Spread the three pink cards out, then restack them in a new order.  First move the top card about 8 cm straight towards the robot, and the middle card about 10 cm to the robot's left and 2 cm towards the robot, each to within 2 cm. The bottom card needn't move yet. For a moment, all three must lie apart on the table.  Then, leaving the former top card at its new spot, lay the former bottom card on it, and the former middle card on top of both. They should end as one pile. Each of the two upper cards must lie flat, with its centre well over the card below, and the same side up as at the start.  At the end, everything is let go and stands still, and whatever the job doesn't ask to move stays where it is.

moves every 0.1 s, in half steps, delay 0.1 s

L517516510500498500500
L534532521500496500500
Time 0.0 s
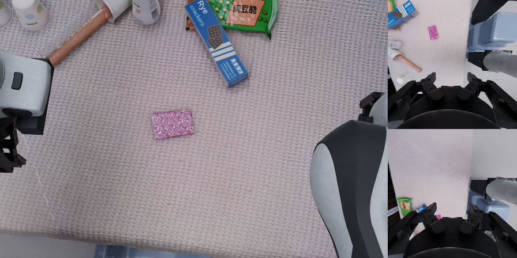C571 R561671298499600501493501400085e552588179 L436673309501600498494498400085e427586193

L554548533
L570562537500494500500
L576570538500494500500
L578572538500492500500
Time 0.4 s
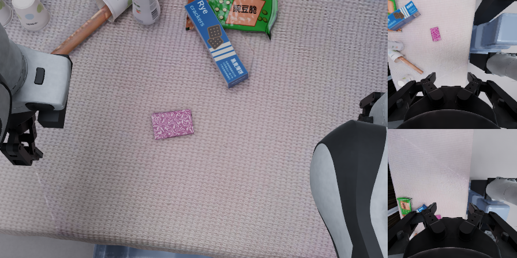C571 R561671298499600501493501400085e552588179 L444679314501600499496499400085e428584200

L576572538498492500500
L576570538498492498500
L559552530498494498500
L560550534
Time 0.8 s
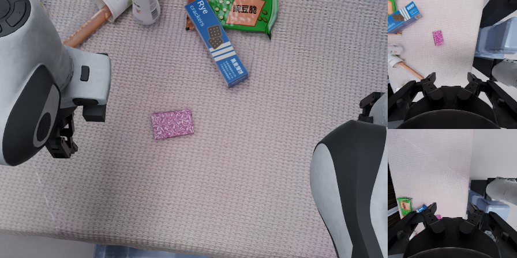C571 R561671298499600501493501400085e552588179 L452688318500600499498499400085e430581209

L564552538500494498500
L573558541500492498500
L560550532500494498500
L562554532500494498500
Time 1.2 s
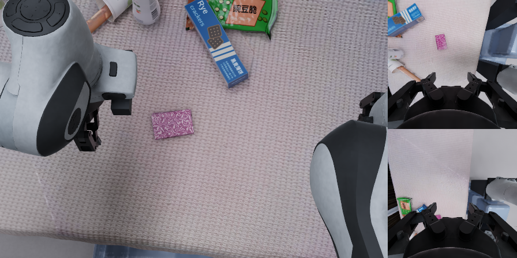C571 R561671298499600501493501400085e552588179 L461696323500600499500499400085e432579221

L564558536500494498500
L570564539500494498500
L558552532
L558558532498494500500
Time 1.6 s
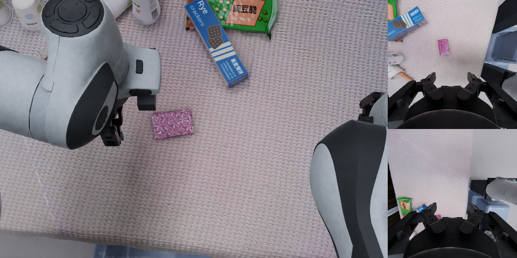C571 R561671298499600501493501400085e552588179 L468702327501600500501500400085e435579230

L556562534500494502500
L560570538500494502500
L551560531
L549568529
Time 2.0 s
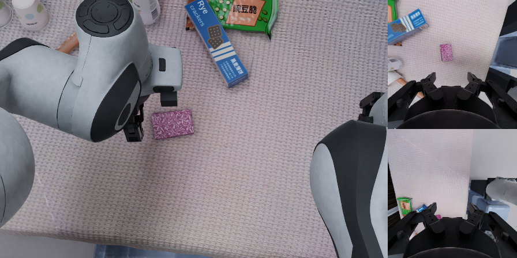C571 R561671298499600501493501400085e552588179 L476711332501600499504499400085e438581243

L545574529500494502500
L548584531500494502500
L539570524
L534572521
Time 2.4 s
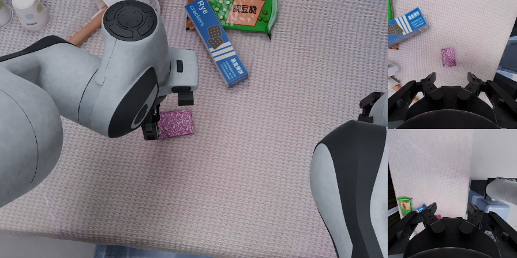C571 R561671298499600501493501400085e552588179 L482721335500600499506499400085e440585254

L528568519502496500500
L524564516
L520558514
L515550512502496502500
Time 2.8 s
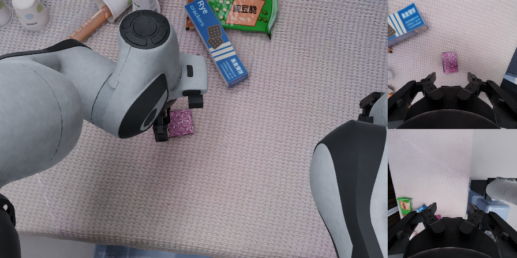C571 R561671298499600501493501400085e552588179 L485729336501600499507499400085e442588262

L511542513
L509534511
L507530509502496502500
L507526509
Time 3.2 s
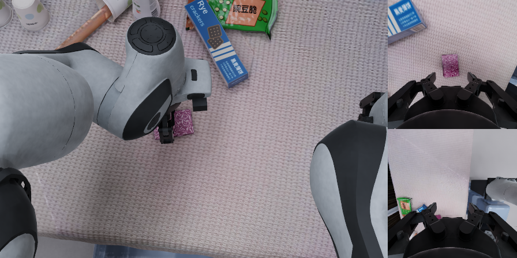C571 R561671298499600501493501400085e552588179 L486735337501600499508499400085e444591267

L507526507
L507526507502496502500
L505522508
L505518506
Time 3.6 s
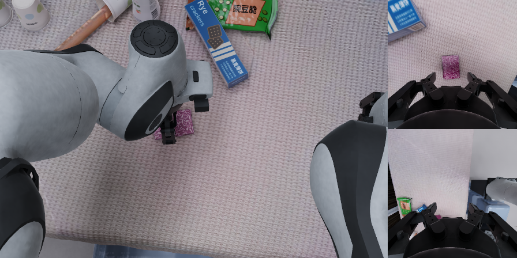C571 R561671298499600501493501400085e552588179 L487737338501600499509499400085e444592269

L503512506
L503508506
L501506506
L500506504
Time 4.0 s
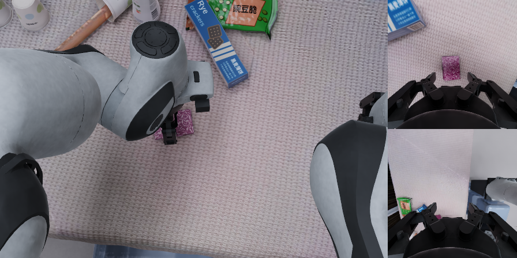C571 R561671298499600501493501400085e552588179 L487738338501600499510499400085e445593270

L500506502
L502506502
hold
hold
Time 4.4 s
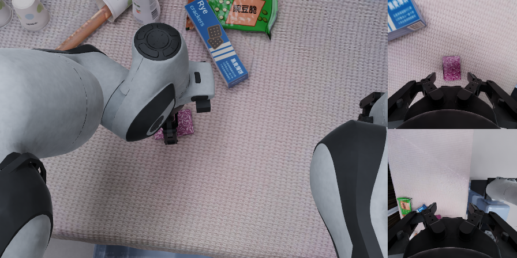C571 R561671298499600501493501400085e552588179 L487739338500600500510500400085e446593270

hold
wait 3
L500506500500496500500
L502516502500494500500
L504530504500492500500
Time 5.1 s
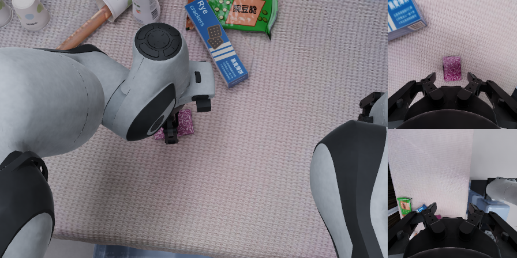C571 R561671298499600501493501400085e552588179 L487740339500600500511500401085e446594271

L507542505500492500500
L507538505500494500500
L507536505500492500500
L507530505500492500500
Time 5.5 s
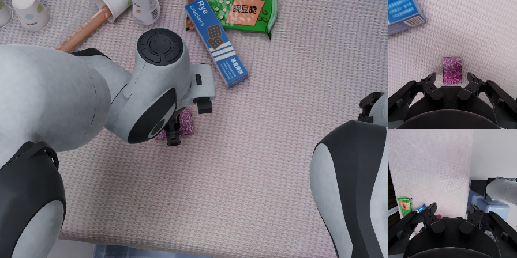C571 R561671298499600501493501400085e552588179 L488745339500600500515500401085e448596274

L505520506500494500500
L504514504
L502512504
L502510502
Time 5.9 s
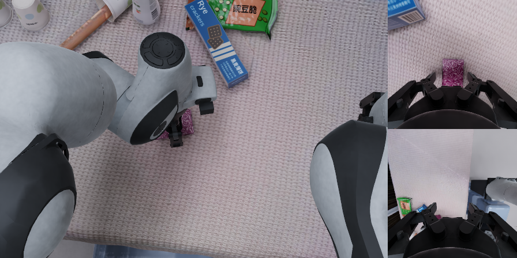C571 R561671298499600501493501400085e552588179 L488748339500600500517500402085e449598276

L500512500
L500512498
L502510498
L502510498
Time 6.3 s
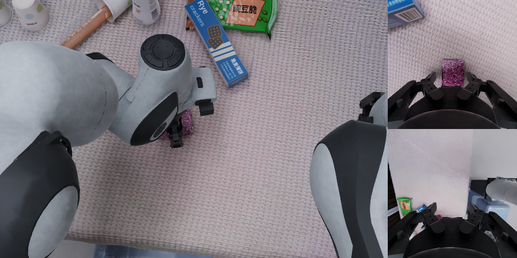C571 R561671298499600501493501400085e552588179 L488749339500600500517500402085e449599277

L502508498
L500508498
L500508498
L500506498
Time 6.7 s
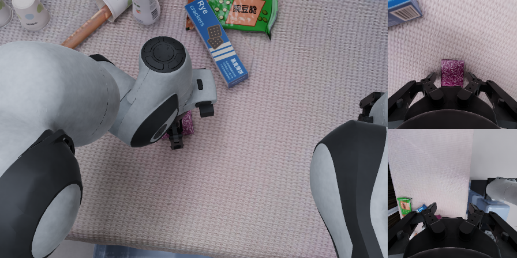C571 R561671298499600501493501400085e552588179 L488750339500600500517500402085e450600277

L500506498
L500506498
L500506498
L500506498
L500506498
L500506498
L500506498
L500506498
L500506498
L500494500
L502484500
L502482500
L500484498
L500484496
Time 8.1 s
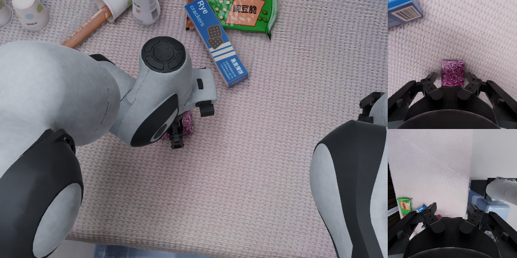C571 R561671298499600501493501400085e552588179 L489750340500600501518500402085e450600278

L499484494
L499484494
L499484494
L497486492
L497490490
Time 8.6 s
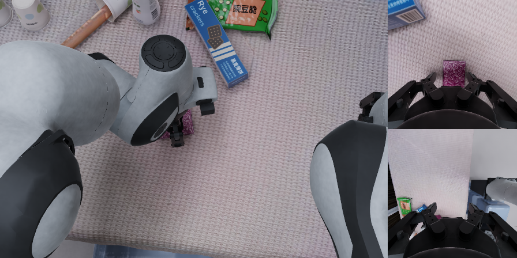C571 R561671298499600501493501400085e552588179 L489749340501600501518501402085e449599277

L497494486
L497496486
L499498488
L499498492
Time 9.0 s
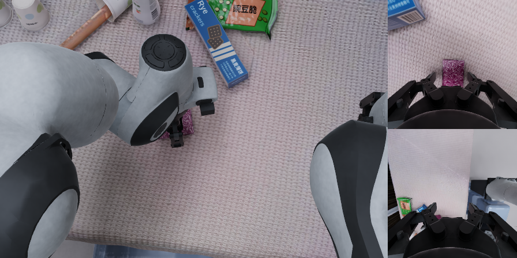C571 R561671298499600501493501400085e552588179 L489748339500600501517501402085e449599276

L500496496
L500496498
hold
hold
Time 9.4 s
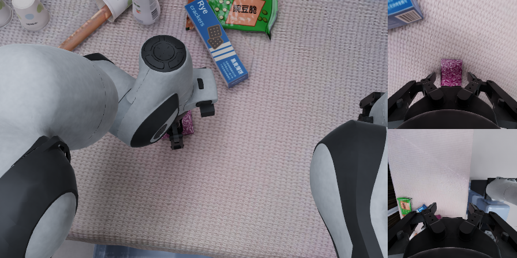C571 R561671298499600501493501400085e552588179 L489748338500600500518500402085e449598275

hold
hold
hold
L500500502500500500462
L500500502500500500462
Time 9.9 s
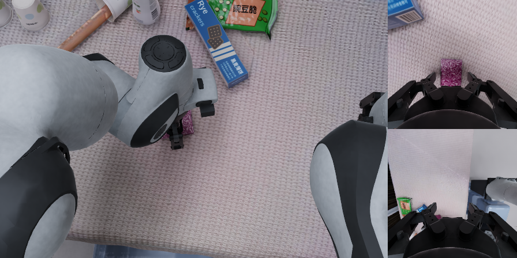C571 R561671298499600501493501400085e552588179 L489747338500600500518500402084e449598275

L500500502500500500465
L500500502500500500474
L500500502500500500484
L500500502500500500493
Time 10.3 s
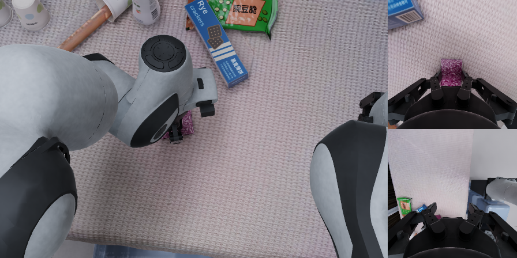C571 R561671298499600501493501400085e552588179 L489747338500600500518500402053e449598275

L500504500498500500494
L500504500500500500494
L500502502500500500494
hold
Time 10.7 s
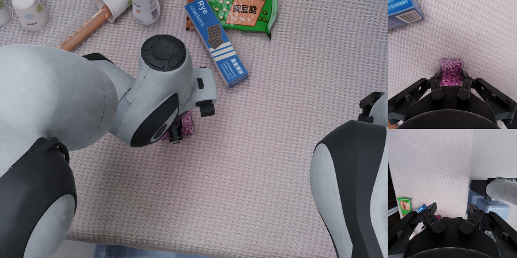C571 R561671298499600501493501400085e552588179 L488747338500600500518500402053e449597275

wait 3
L500486500
L500468498
L497464470
L494464438
L491470429
L487482419
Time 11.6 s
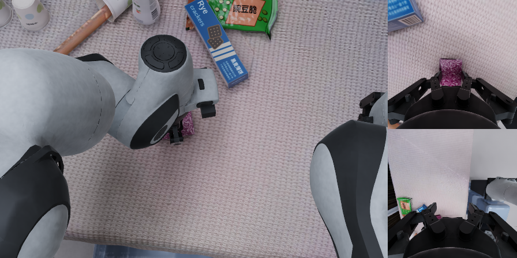C571 R561671298499600501493501400085e552588179 L489744334500600499517499402053e448595272

L488492425
L493498432
L496500444504496498490
L502506460506496497490
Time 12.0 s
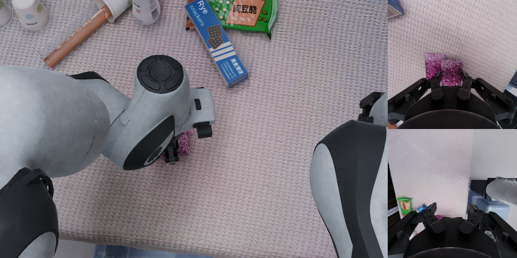C571 R561671298499600501493501400085e552588179 L487744325499600497517498401053e447592268

L503508474506496497490
L504510483506498497490
L505510489506498497490
L503508494506498497490
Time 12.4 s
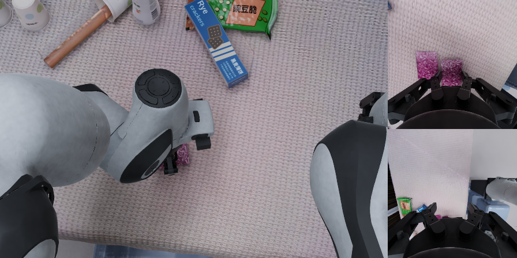C571 R561671298499600501493501400085e552588179 L486746320499600497517497401053e448592267

L503508494506498497490
L503506492506498499490
L505506491506498499490
L505504493506498499490
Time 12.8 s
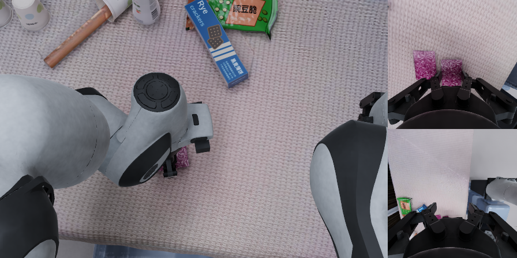C571 R561671298499600501493501400085e552588179 L486746319499600497517497401053e448592267

L504504496506498499490
L502502498506498499490
L502502500506498499490
L502504502508498497490
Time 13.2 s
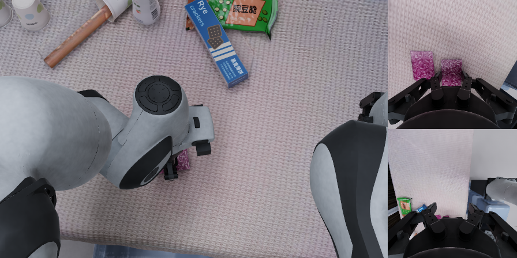C571 R561671298499600501493501400085e552588179 L486747318499600497517497401053e448592267

L502504502508498497490
L502506502506498499490
L500506502
L502506502
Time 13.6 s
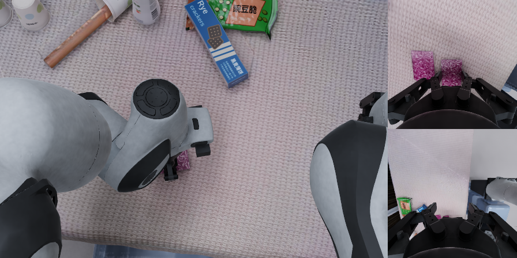C571 R561671298499600501493501400085e552588179 L486747318500600499518499402053e448592267

L502504504
L502504504
L502504504
L502504504
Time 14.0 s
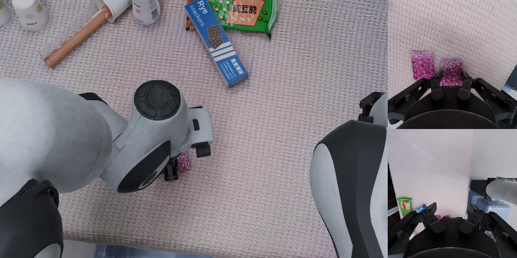C571 R561671298499600501493501400085e552588179 L487747318500600499518499402053e449592267

L502504502
L502504502
hold
hold
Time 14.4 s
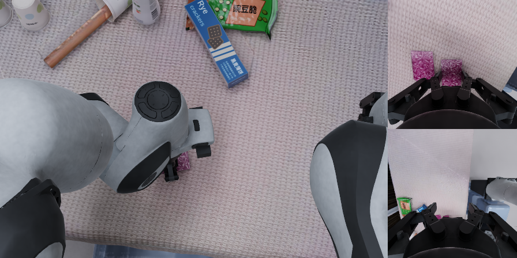C571 R561671298499600501493501400085e552588179 L487748318500600500518500402053e449592267

hold
hold
hold
L500498502500500500524
L500498502500500500524
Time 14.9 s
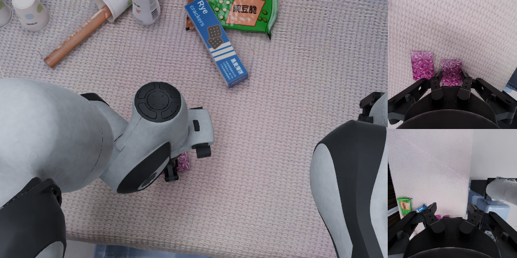C571 R561671298499600501493501400085e552588179 L487748318500600500518500402053e449592267

L500498502500500500524
L500498502500500500515
L500484502500500500506
L500470500
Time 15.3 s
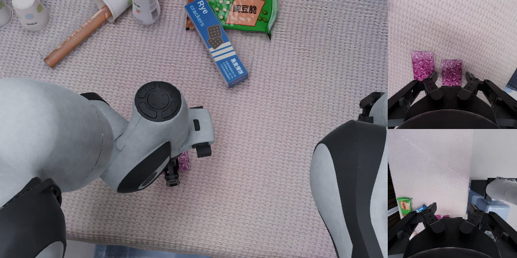C571 R561671298499600501493501400085e552588179 L487747319500600500518500402077e449592267

L501462524
L501456544
L501466566
L500478578
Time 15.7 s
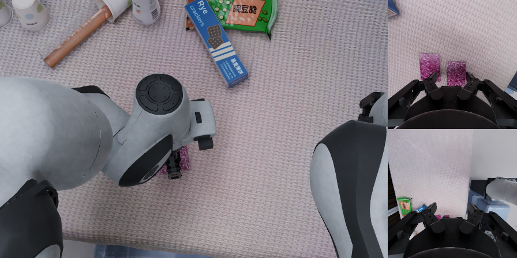C571 R561671298499600501493501400085e552588179 L488744323500600502518502402077e448592267

L501492570
L502508562494502501500
L503520550492502499500
L502524540492504499500
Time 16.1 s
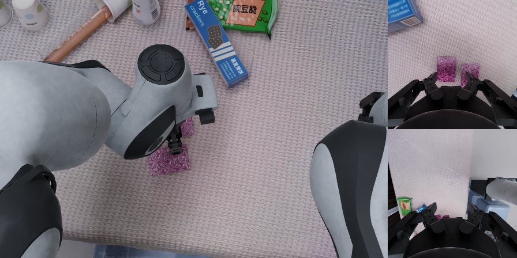C571 R561671298499600501493501400085e552588179 L488742335500600504519503402077e448593269

L501522530492504501500
L500522518492502501500
L499522508492502501500
L498522502492502501500
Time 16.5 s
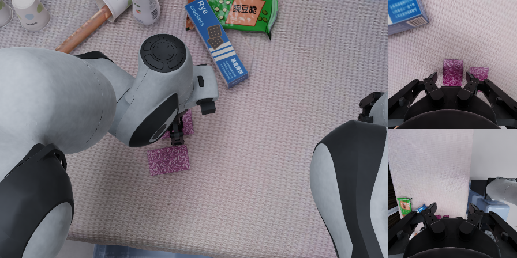C571 R561671298499600501493501400085e552588179 L489745340500600503519503402077e449597274

L496516496494504501500
L495510492494504501500
L497504490
L497500488
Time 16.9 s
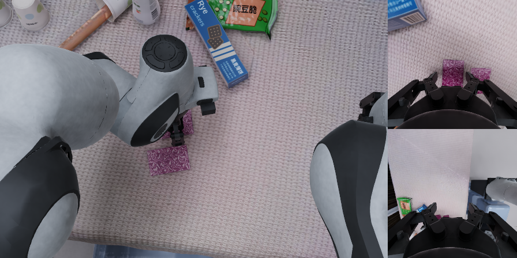C571 R561671298499600501493501400085e552588179 L489747339500600502519502402077e449598275

L497500488
L497500488
L497500488
L497500486
L497500488
L497500488
L497500490
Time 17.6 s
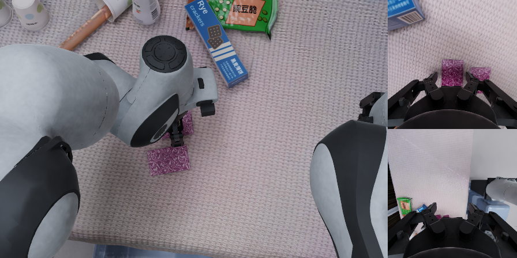C571 R561671298499600501493501400085e552588179 L489748339500600501518501402077e449598276

L499500494
hold
L502498500
hold
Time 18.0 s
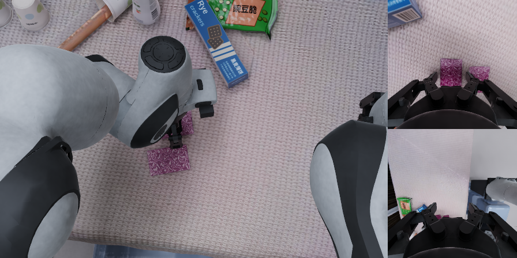C571 R561671298499600501493501400085e552588179 L488748338500600500517500401077e449598276

hold
hold
hold
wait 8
L500500500500498500470
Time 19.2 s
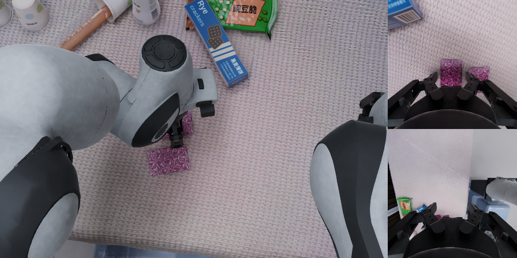C571 R561671298499600501493501400085e552588179 L489748338500600500517500401077e450598275

L500500500500498500470
L500500500500498500473
L500500500500500500482
L500500500500500500492
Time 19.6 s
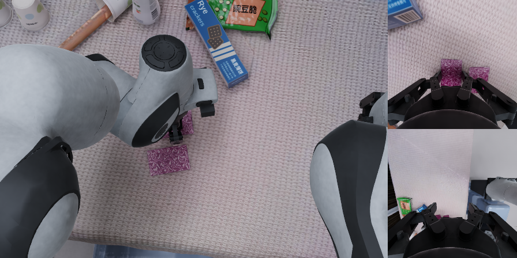C571 R561671298499600501493501400085e552588179 L489748338500600500517500401054e449598275

L500502498500500500494
L498488498500500500494
L496472498500500500494
L468464497
L439458496
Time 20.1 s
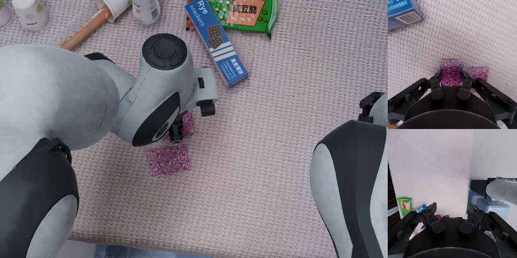C571 R561671298499600501493501400085e552588179 L489747338500600499518499402053e449597275

L411468493
L394482489
L400492484
L414500485
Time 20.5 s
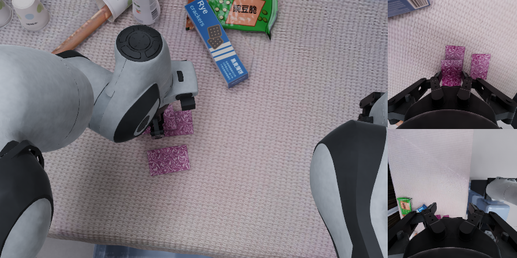C571 R561671298499600501493501400085e552588179 L475743339499600498519499402053e444594272

L430504487
L445504492506504497490
L459504496506504497490
L470510499506502497490
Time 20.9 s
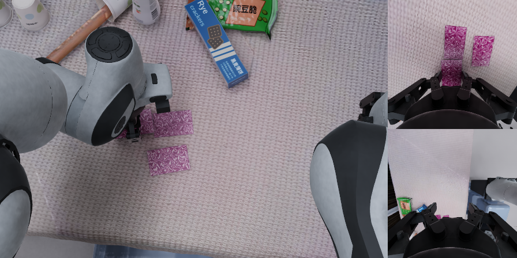C571 R561671298499600501493501400085e552588179 L467744337499600497519497402053e440593271

L480514500508502497490
L486516501508504497490
L490516499506504497490
L492516499506504497490
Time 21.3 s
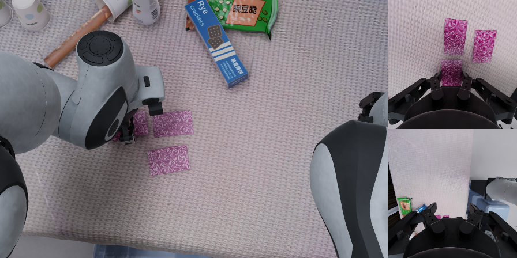C571 R561671298499600501493501400085e552588179 L464745336499600497519497402053e439593271

L494514499506504497490
L494512499506504497490
L494512499506504497490
L494510501506504497490
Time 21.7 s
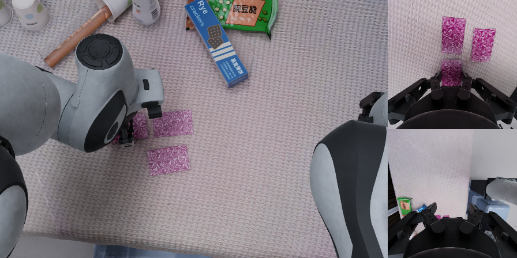C571 R561671298499600501493501400085e552588179 L464746335499600497519497402053e439593271

L494510503506502497490
L494510503506502497490
L494510505508502497490
L494510505508502497490
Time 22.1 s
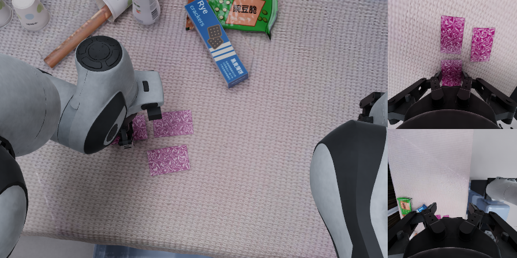C571 R561671298499600501493501400085e552588179 L464746334499600497519497402053e439593271

L495512507506502497490
L494512505
L498510504
L501508506
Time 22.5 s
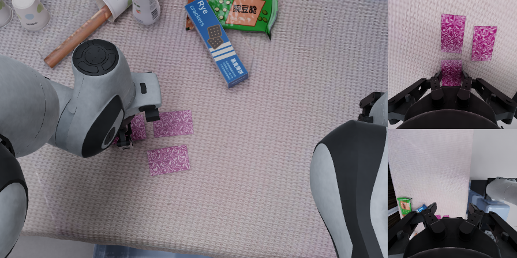C571 R561671298499600501493501400085e552588179 L463747335500600499519499402053e439593272

L503506506
L503504506
L501504506
L500504504
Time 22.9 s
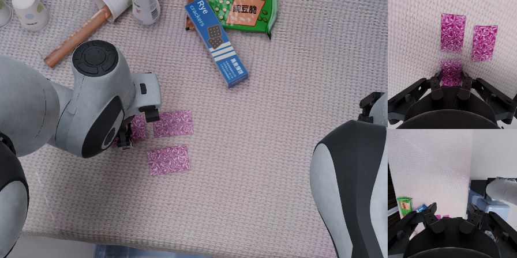C571 R561671298499600501493501400085e552588179 L463747335500600499518499402053e439594272

L500504504
hold
hold
hold
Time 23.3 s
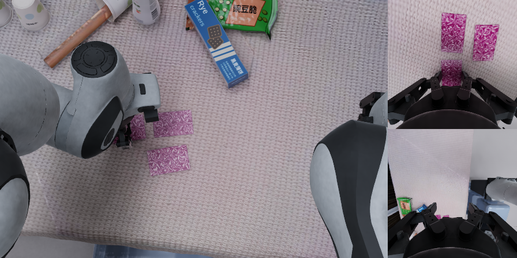C571 R561671298499600501493501400085e552588179 L463748335500600500518499402053e439594273

hold
hold
hold
hold
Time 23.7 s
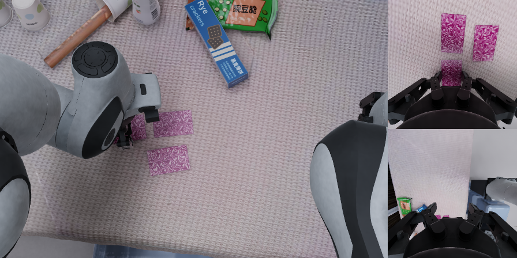C571 R561671298499600501493501400085e552588179 L463748335500600500518500402053e440594273

L500498500500500502524
L500498500500500502524
L500498498500500500524
L500498498500500500515
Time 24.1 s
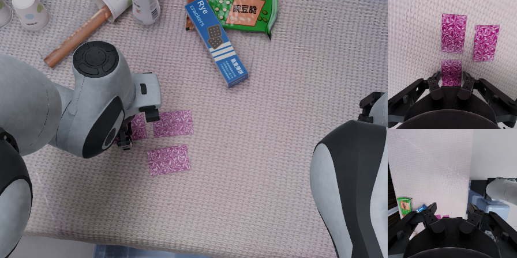C571 R561671298499600501493501400085e552588179 L463748336500600500517500402066e440594273

L500482498500500500506
L502466500
L531460505
L559458508498504500500
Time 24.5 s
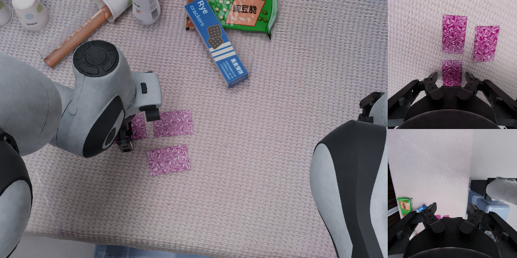C571 R561671298499600501493501400085e552588179 L464746337500600501517501402077e440594272

L559464502
L572478500
L579490502496502502500
L581498504
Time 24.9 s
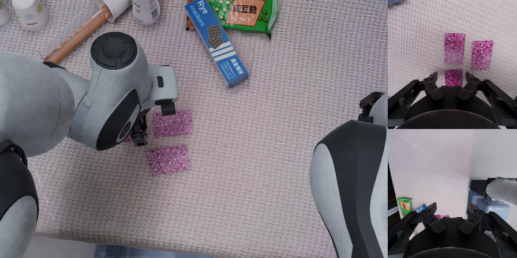C571 R561671298499600501493501400085e552588179 L473743338501600502514501401077e442593271

L579508508
L567516509496502502500
L553520509
L539518506
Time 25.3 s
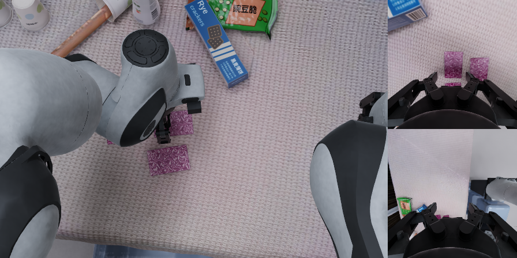C571 R561671298499600501493501400085e552588179 L484743340501600502512502401077e447595272

L524520503494502505500
L514522503496502504500
L508522501
L504518500
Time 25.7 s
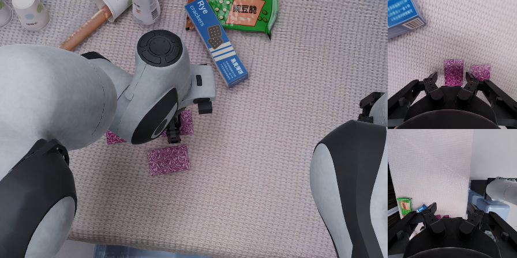C571 R561671298499600501493501400085e552588179 L489746340501600501511501401077e449598275

L502512498
L500506496
L499504492
L499502490
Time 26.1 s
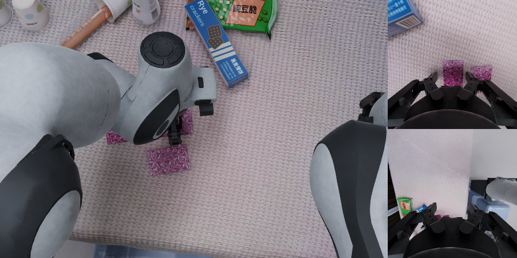C571 R561671298499600501493501400085e552588179 L489748340501600500510500401077e450599276

L497500490
L497500490
L495500490
L495500490
L495502490
L495502490
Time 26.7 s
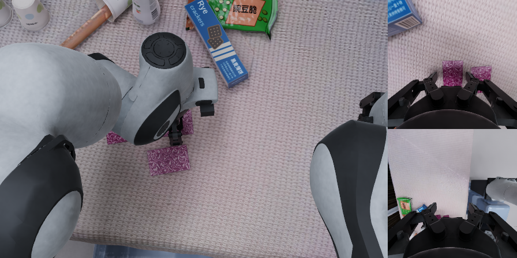C571 R561671298499600501493501400085e552588179 L489748340501600500510500401077e450599276

L495502492
L498500496
hold
L500500502
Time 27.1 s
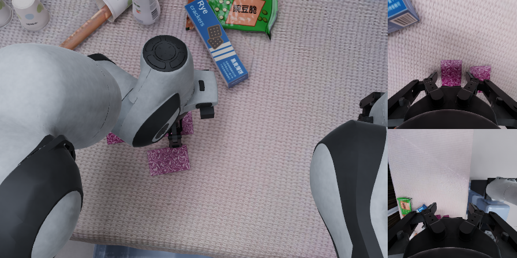C571 R561671298499600501493501400085e552588179 L489749339500600500511500401077e450599276

hold
hold
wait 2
L500500502500502500470
L498500502500502500470
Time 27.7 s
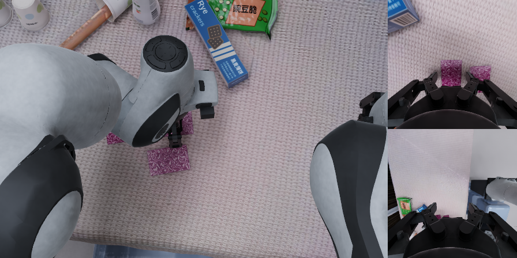C571 R561671298499600501493501400085e552588179 L489749339500600500511500401074e450599276

L498500502500502498473
L498500502500500498482
L498502500500500498492
L498504500498500498494
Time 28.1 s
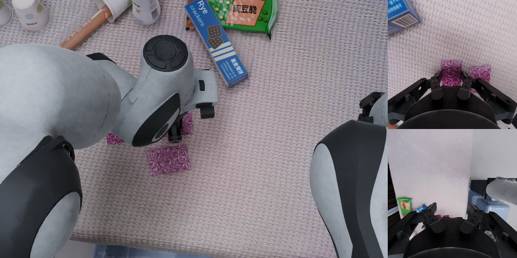C571 R561671298499600501493501400085e552588179 L489748339500600500511500401053e450599276

L500484498498502498494
L502466498498502498494
L501458468498500500490
L496452438498496500490
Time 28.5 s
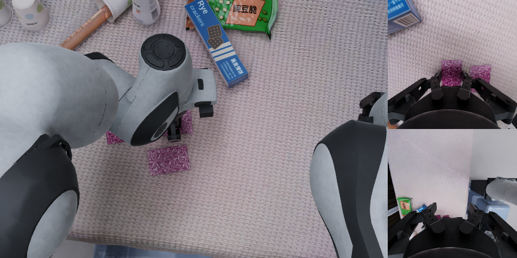C571 R561671298499600501493501400085e552588179 L489747339500600501511501401053e449597275

L492454424
L491466412498492500490
L491476414500492500490
L492486422500490500490
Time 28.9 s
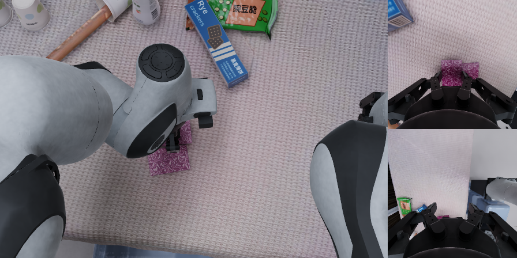C571 R561671298499600501493501400085e552588179 L488744331500600500511500401053e448594270

L495490432500492500490
L499490454502492500490
L501496468502492500490
L502500478502492500490
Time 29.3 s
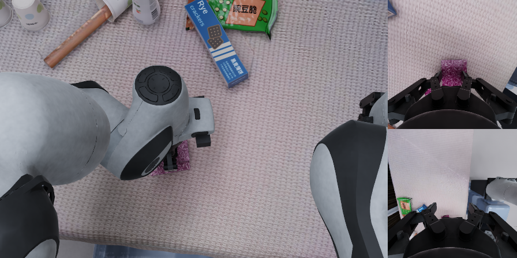C571 R561671298499600501493501400085e552588179 L487745322500600499514499401053e448592267

L502504484502492500490
L501504490502492500490
L501502492502494500490
L501502492
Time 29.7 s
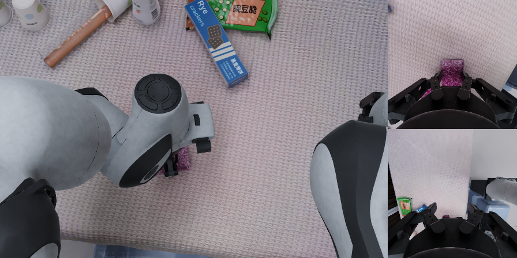C571 R561671298499600501493501400085e552588179 L487746320500600499516499401053e448592266

L501502490
L501500490
L501500492
L501498494
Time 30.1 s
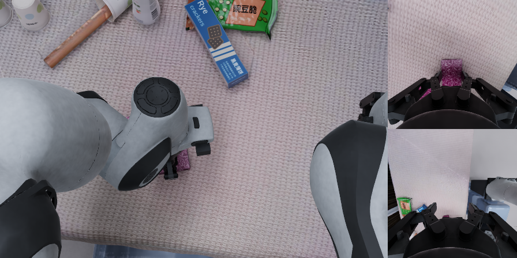C571 R561671298499600501493501400085e552588179 L487747319500600499517499401053e448592266

L502498496
L502498496
L502498498
L502498498
L502500500
L502502500
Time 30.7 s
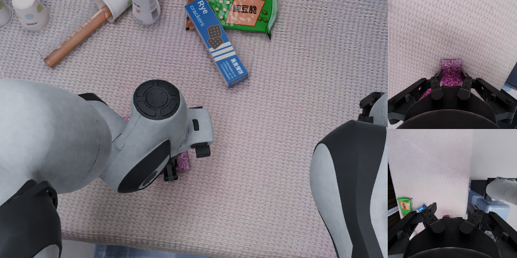C571 R561671298499600501493501400085e552588179 L487747318500600499517499401053e448592266

hold
hold
hold
hold
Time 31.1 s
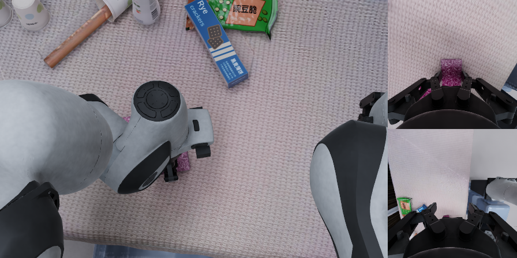C571 R561671298499600501493501400085e552588179 L487747318500600499517499401053e449592266

L502500500502498500524
L502498500502500500524
L502498500500500500524
L500498500500500500515
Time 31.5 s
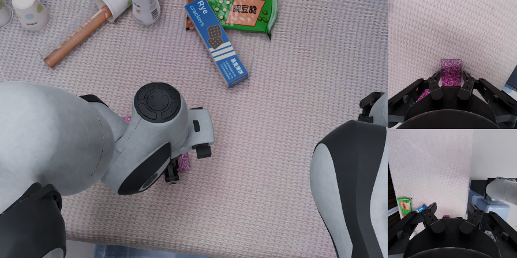C571 R561671298499600501493501400085e552588179 L487747318500600500518500402070e449592266

L496480502500500500506
L494464505
L470460523
L446460540
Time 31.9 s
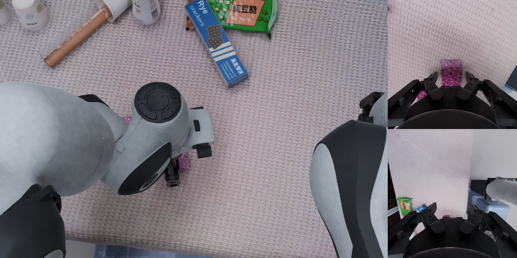C571 R561671298499600501493501400085e552588179 L487746319500600501518501402076e448591265

L436468541
L424480546
L423490548494502503500
L421496553494504503500
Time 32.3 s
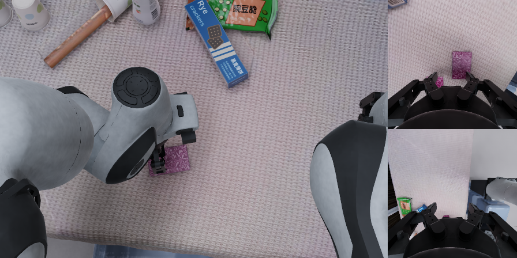C571 R561671298499600501493501400085e552588179 L477743326501600502519502402076e445590265

L442496540494504501500
L450504539494504501500
L457510535494504501500
L459514534492504501500
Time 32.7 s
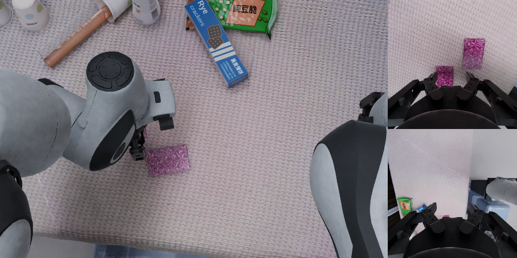C571 R561671298499600501493501400085e552588179 L469743332500600503519503402076e442591267

L463514534492504501500
L474512525494504501500
L482516518494504501500
L489518513494504501500
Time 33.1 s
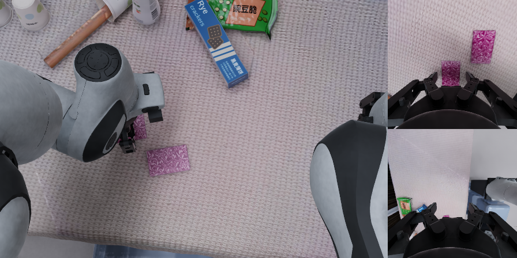C571 R561671298499600501493501400085e552588179 L464745335500600502519502402076e441592270

L491520511494504499500
L491520513494504499500
L493514509
L494510505
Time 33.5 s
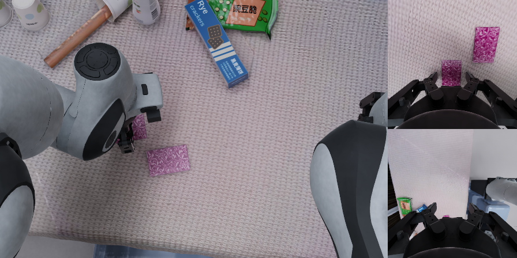C571 R561671298499600501493501400085e552588179 L463747335500600501519501402076e441594272

L496506502
L498502500
L498502500
L498500500
L498500498
hold
L498502498
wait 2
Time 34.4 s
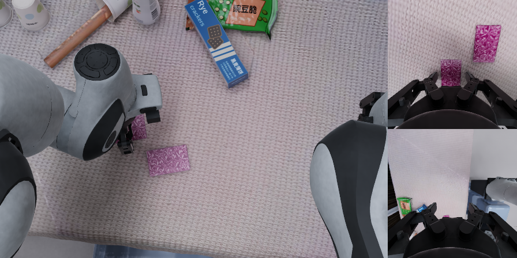C571 R561671298499600501493501400085e552588179 L463748335499600500519500402076e441594273

L498502500
L498502502
L500502502
L502502502
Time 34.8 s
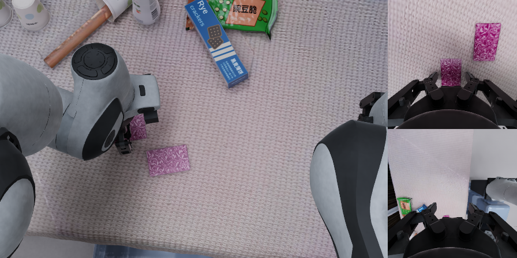C571 R561671298499600501493501400085e552588179 L462748335500600500518500402076e440594273

L504502502
L506500501
L504500504
L502500504
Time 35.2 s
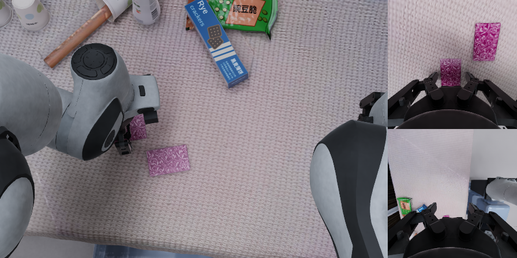C571 R561671298499600501493501400085e552588179 L463749335500600500518500402076e440594273

L500500504
hold
hold
hold
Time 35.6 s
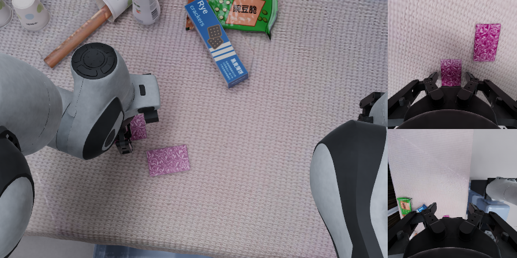C571 R561671298499600501493501400085e552588179 L463749335500600500518500402076e440594273

hold
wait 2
L500500500500500502471
L502500500500500502471
L502500500500500502473
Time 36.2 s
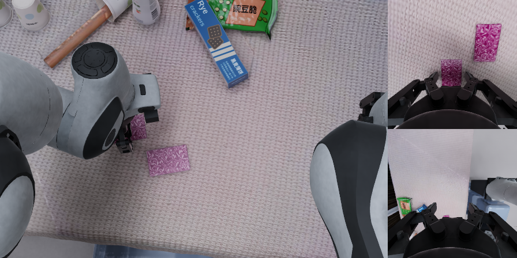C571 R561671298499600501493501400085e552588179 L463749335501600500518500402069e440595273

L500500498500500502483
L501502492498500502492
L501498490500500502494
L501480490500500502494
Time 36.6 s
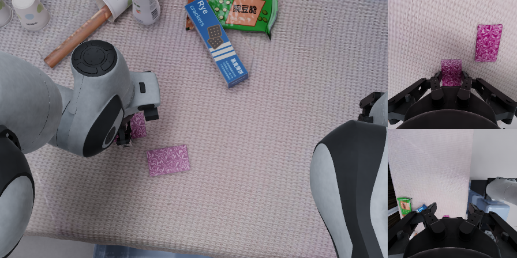C571 R561671298499600501493501400085e552588179 L463748336500600500518500402053e440594273

L501464490500500502494
L523450473
L546440461
L548446457
L558460444
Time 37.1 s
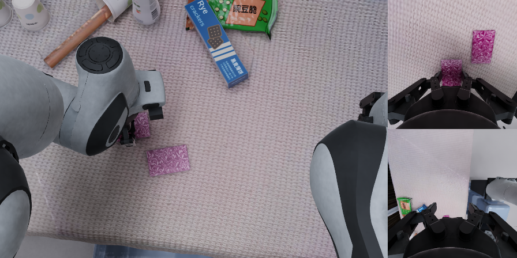C571 R561671298499600501493501400085e552588179 L468743335500600500516500401053e441592270

L564476437
L567486431
L548490445
L543492451
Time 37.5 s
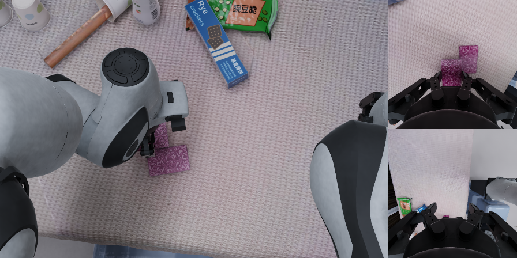C571 R561671298499600501493501400085e552588179 L478742327500600499516499401053e444590266

L536494460
L536494462
L534494464
L525502471
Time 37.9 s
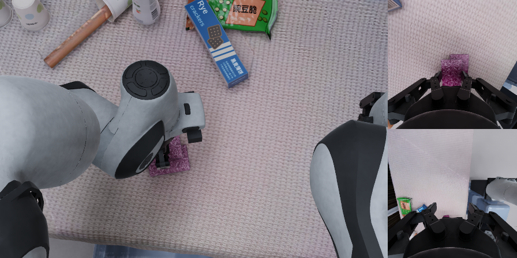C571 R561671298499600501493501400085e552588179 L484743322500600498517498401053e447590265

L516508478
L506512485
L503514492
L501512492506498497490
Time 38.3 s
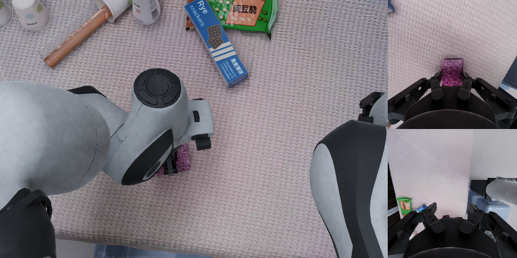C571 R561671298499600501493501400085e552588179 L487744320499600497517498401053e448591264

L499510492506498497490
L499506490506498499490
L499504488506498499490
L499502490506498499490
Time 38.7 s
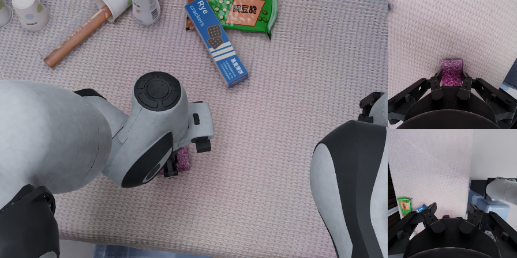C571 R561671298499600501493501400085e552588179 L486745319499600497517497402053e448591265

L499500490506498499490
L499500492506498499490
L499500492508498499490
L499500494508498497490
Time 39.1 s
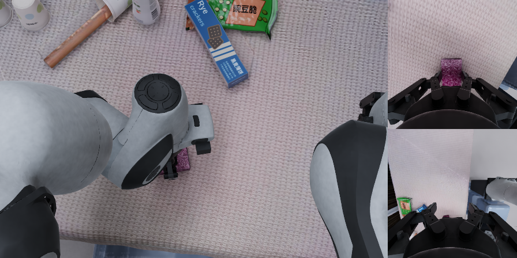C571 R561671298499600501493501400085e552588179 L486745318499600497517497402053e448591265

L500502496508498497490
L498502496506498499490
L498504498506498499490
L498502498506498499490
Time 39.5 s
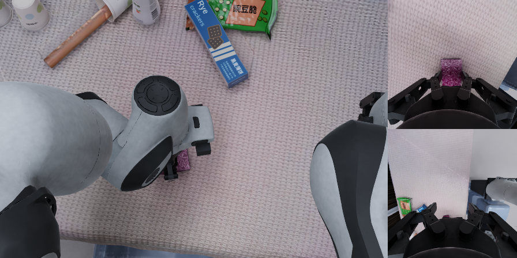C571 R561671298499600501493501400085e552588179 L487746318500600497517497402053e448591265

L498502498506498499490
L498502500506498499490
L498502500506498499490
hold
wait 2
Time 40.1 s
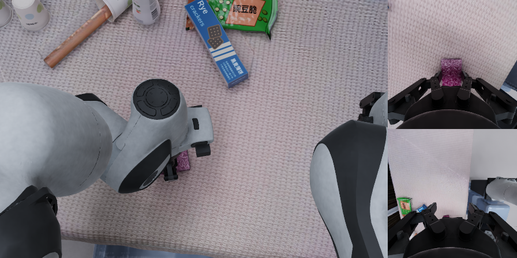C571 R561671298499600501493501400085e552588179 L486746318500600499518499402053e449591265

hold
hold
hold
L500498500500500500533
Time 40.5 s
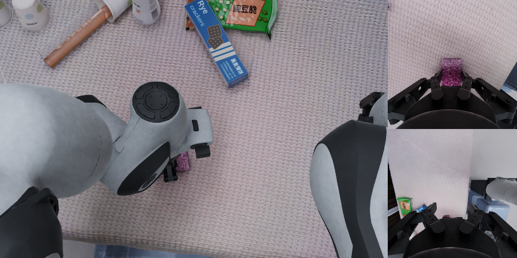C571 R561671298499600501493501400085e552588179 L486746318500600500518500402053e449591265

L500496500500500500533
L500496500500500500532
L500496500500500500523
L500478500500500500514
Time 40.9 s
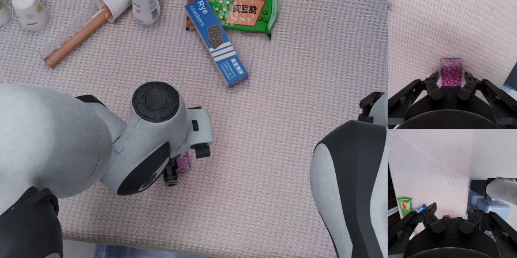C571 R561671298499600501493501400085e552588179 L486746318500600500518500402076e449591265

L500460500500500500505
L500424500
L497396494
L497384488
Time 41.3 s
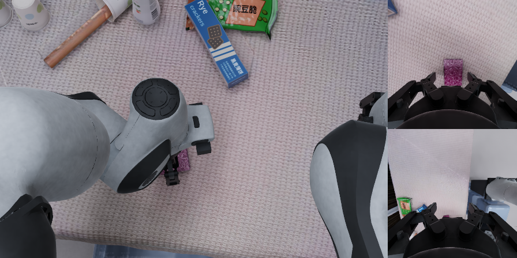C571 R561671298499600501493501400085e552588179 L487742319500600501519501402085e448589262

L493384487
L488418483
L486452481
L488480479494504501500
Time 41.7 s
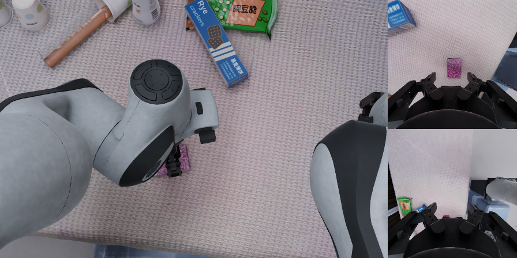C571 R561671298499600501493501400085e552588179 L488727320500600503519503402085e443584250

L490494481492504501500
L492498483492504501500
L495496490
L498494496
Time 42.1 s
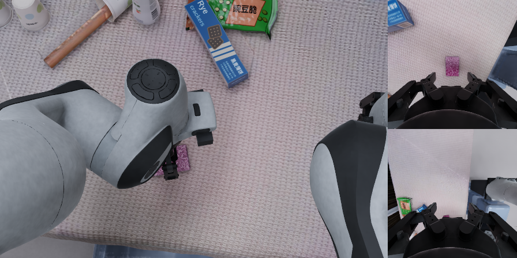C571 R561671298499600501493501400085e552588179 L486727318500600500518500402085e442583248

L500494498
L500494500
hold
hold
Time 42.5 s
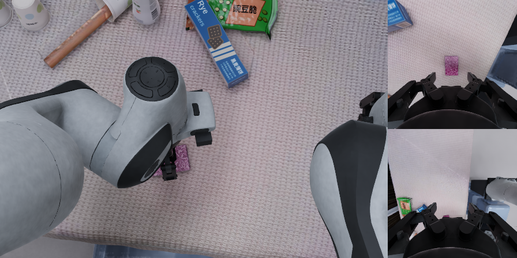C571 R561671298499600501493501400085e552588179 L486726318500600500517500402085e442583247

hold
hold
hold
hold
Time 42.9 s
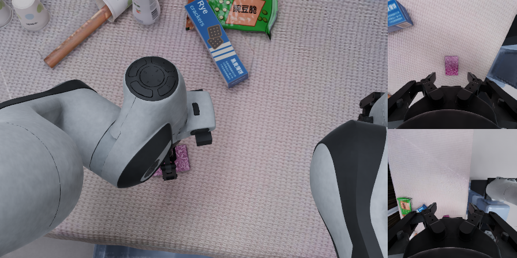C571 R561671298499600501493501400085e552588179 L486725318500600500517500402085e442583247

hold
hold
hold
hold
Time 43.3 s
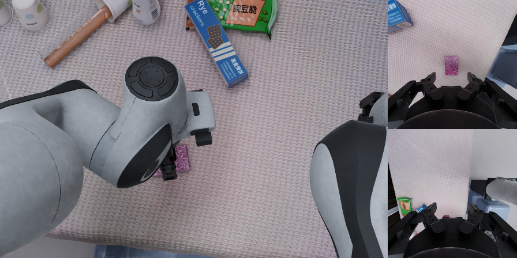C571 R561671298499600501493501400085e552588179 L486726318500600500517500402085e442583247

hold
hold
hold
hold
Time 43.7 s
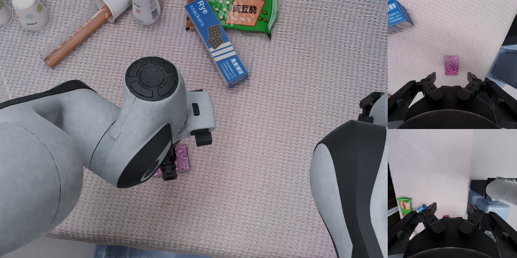C571 R561671298499600501493501400085e552588179 L486726318500600500517500402085e442583247

done
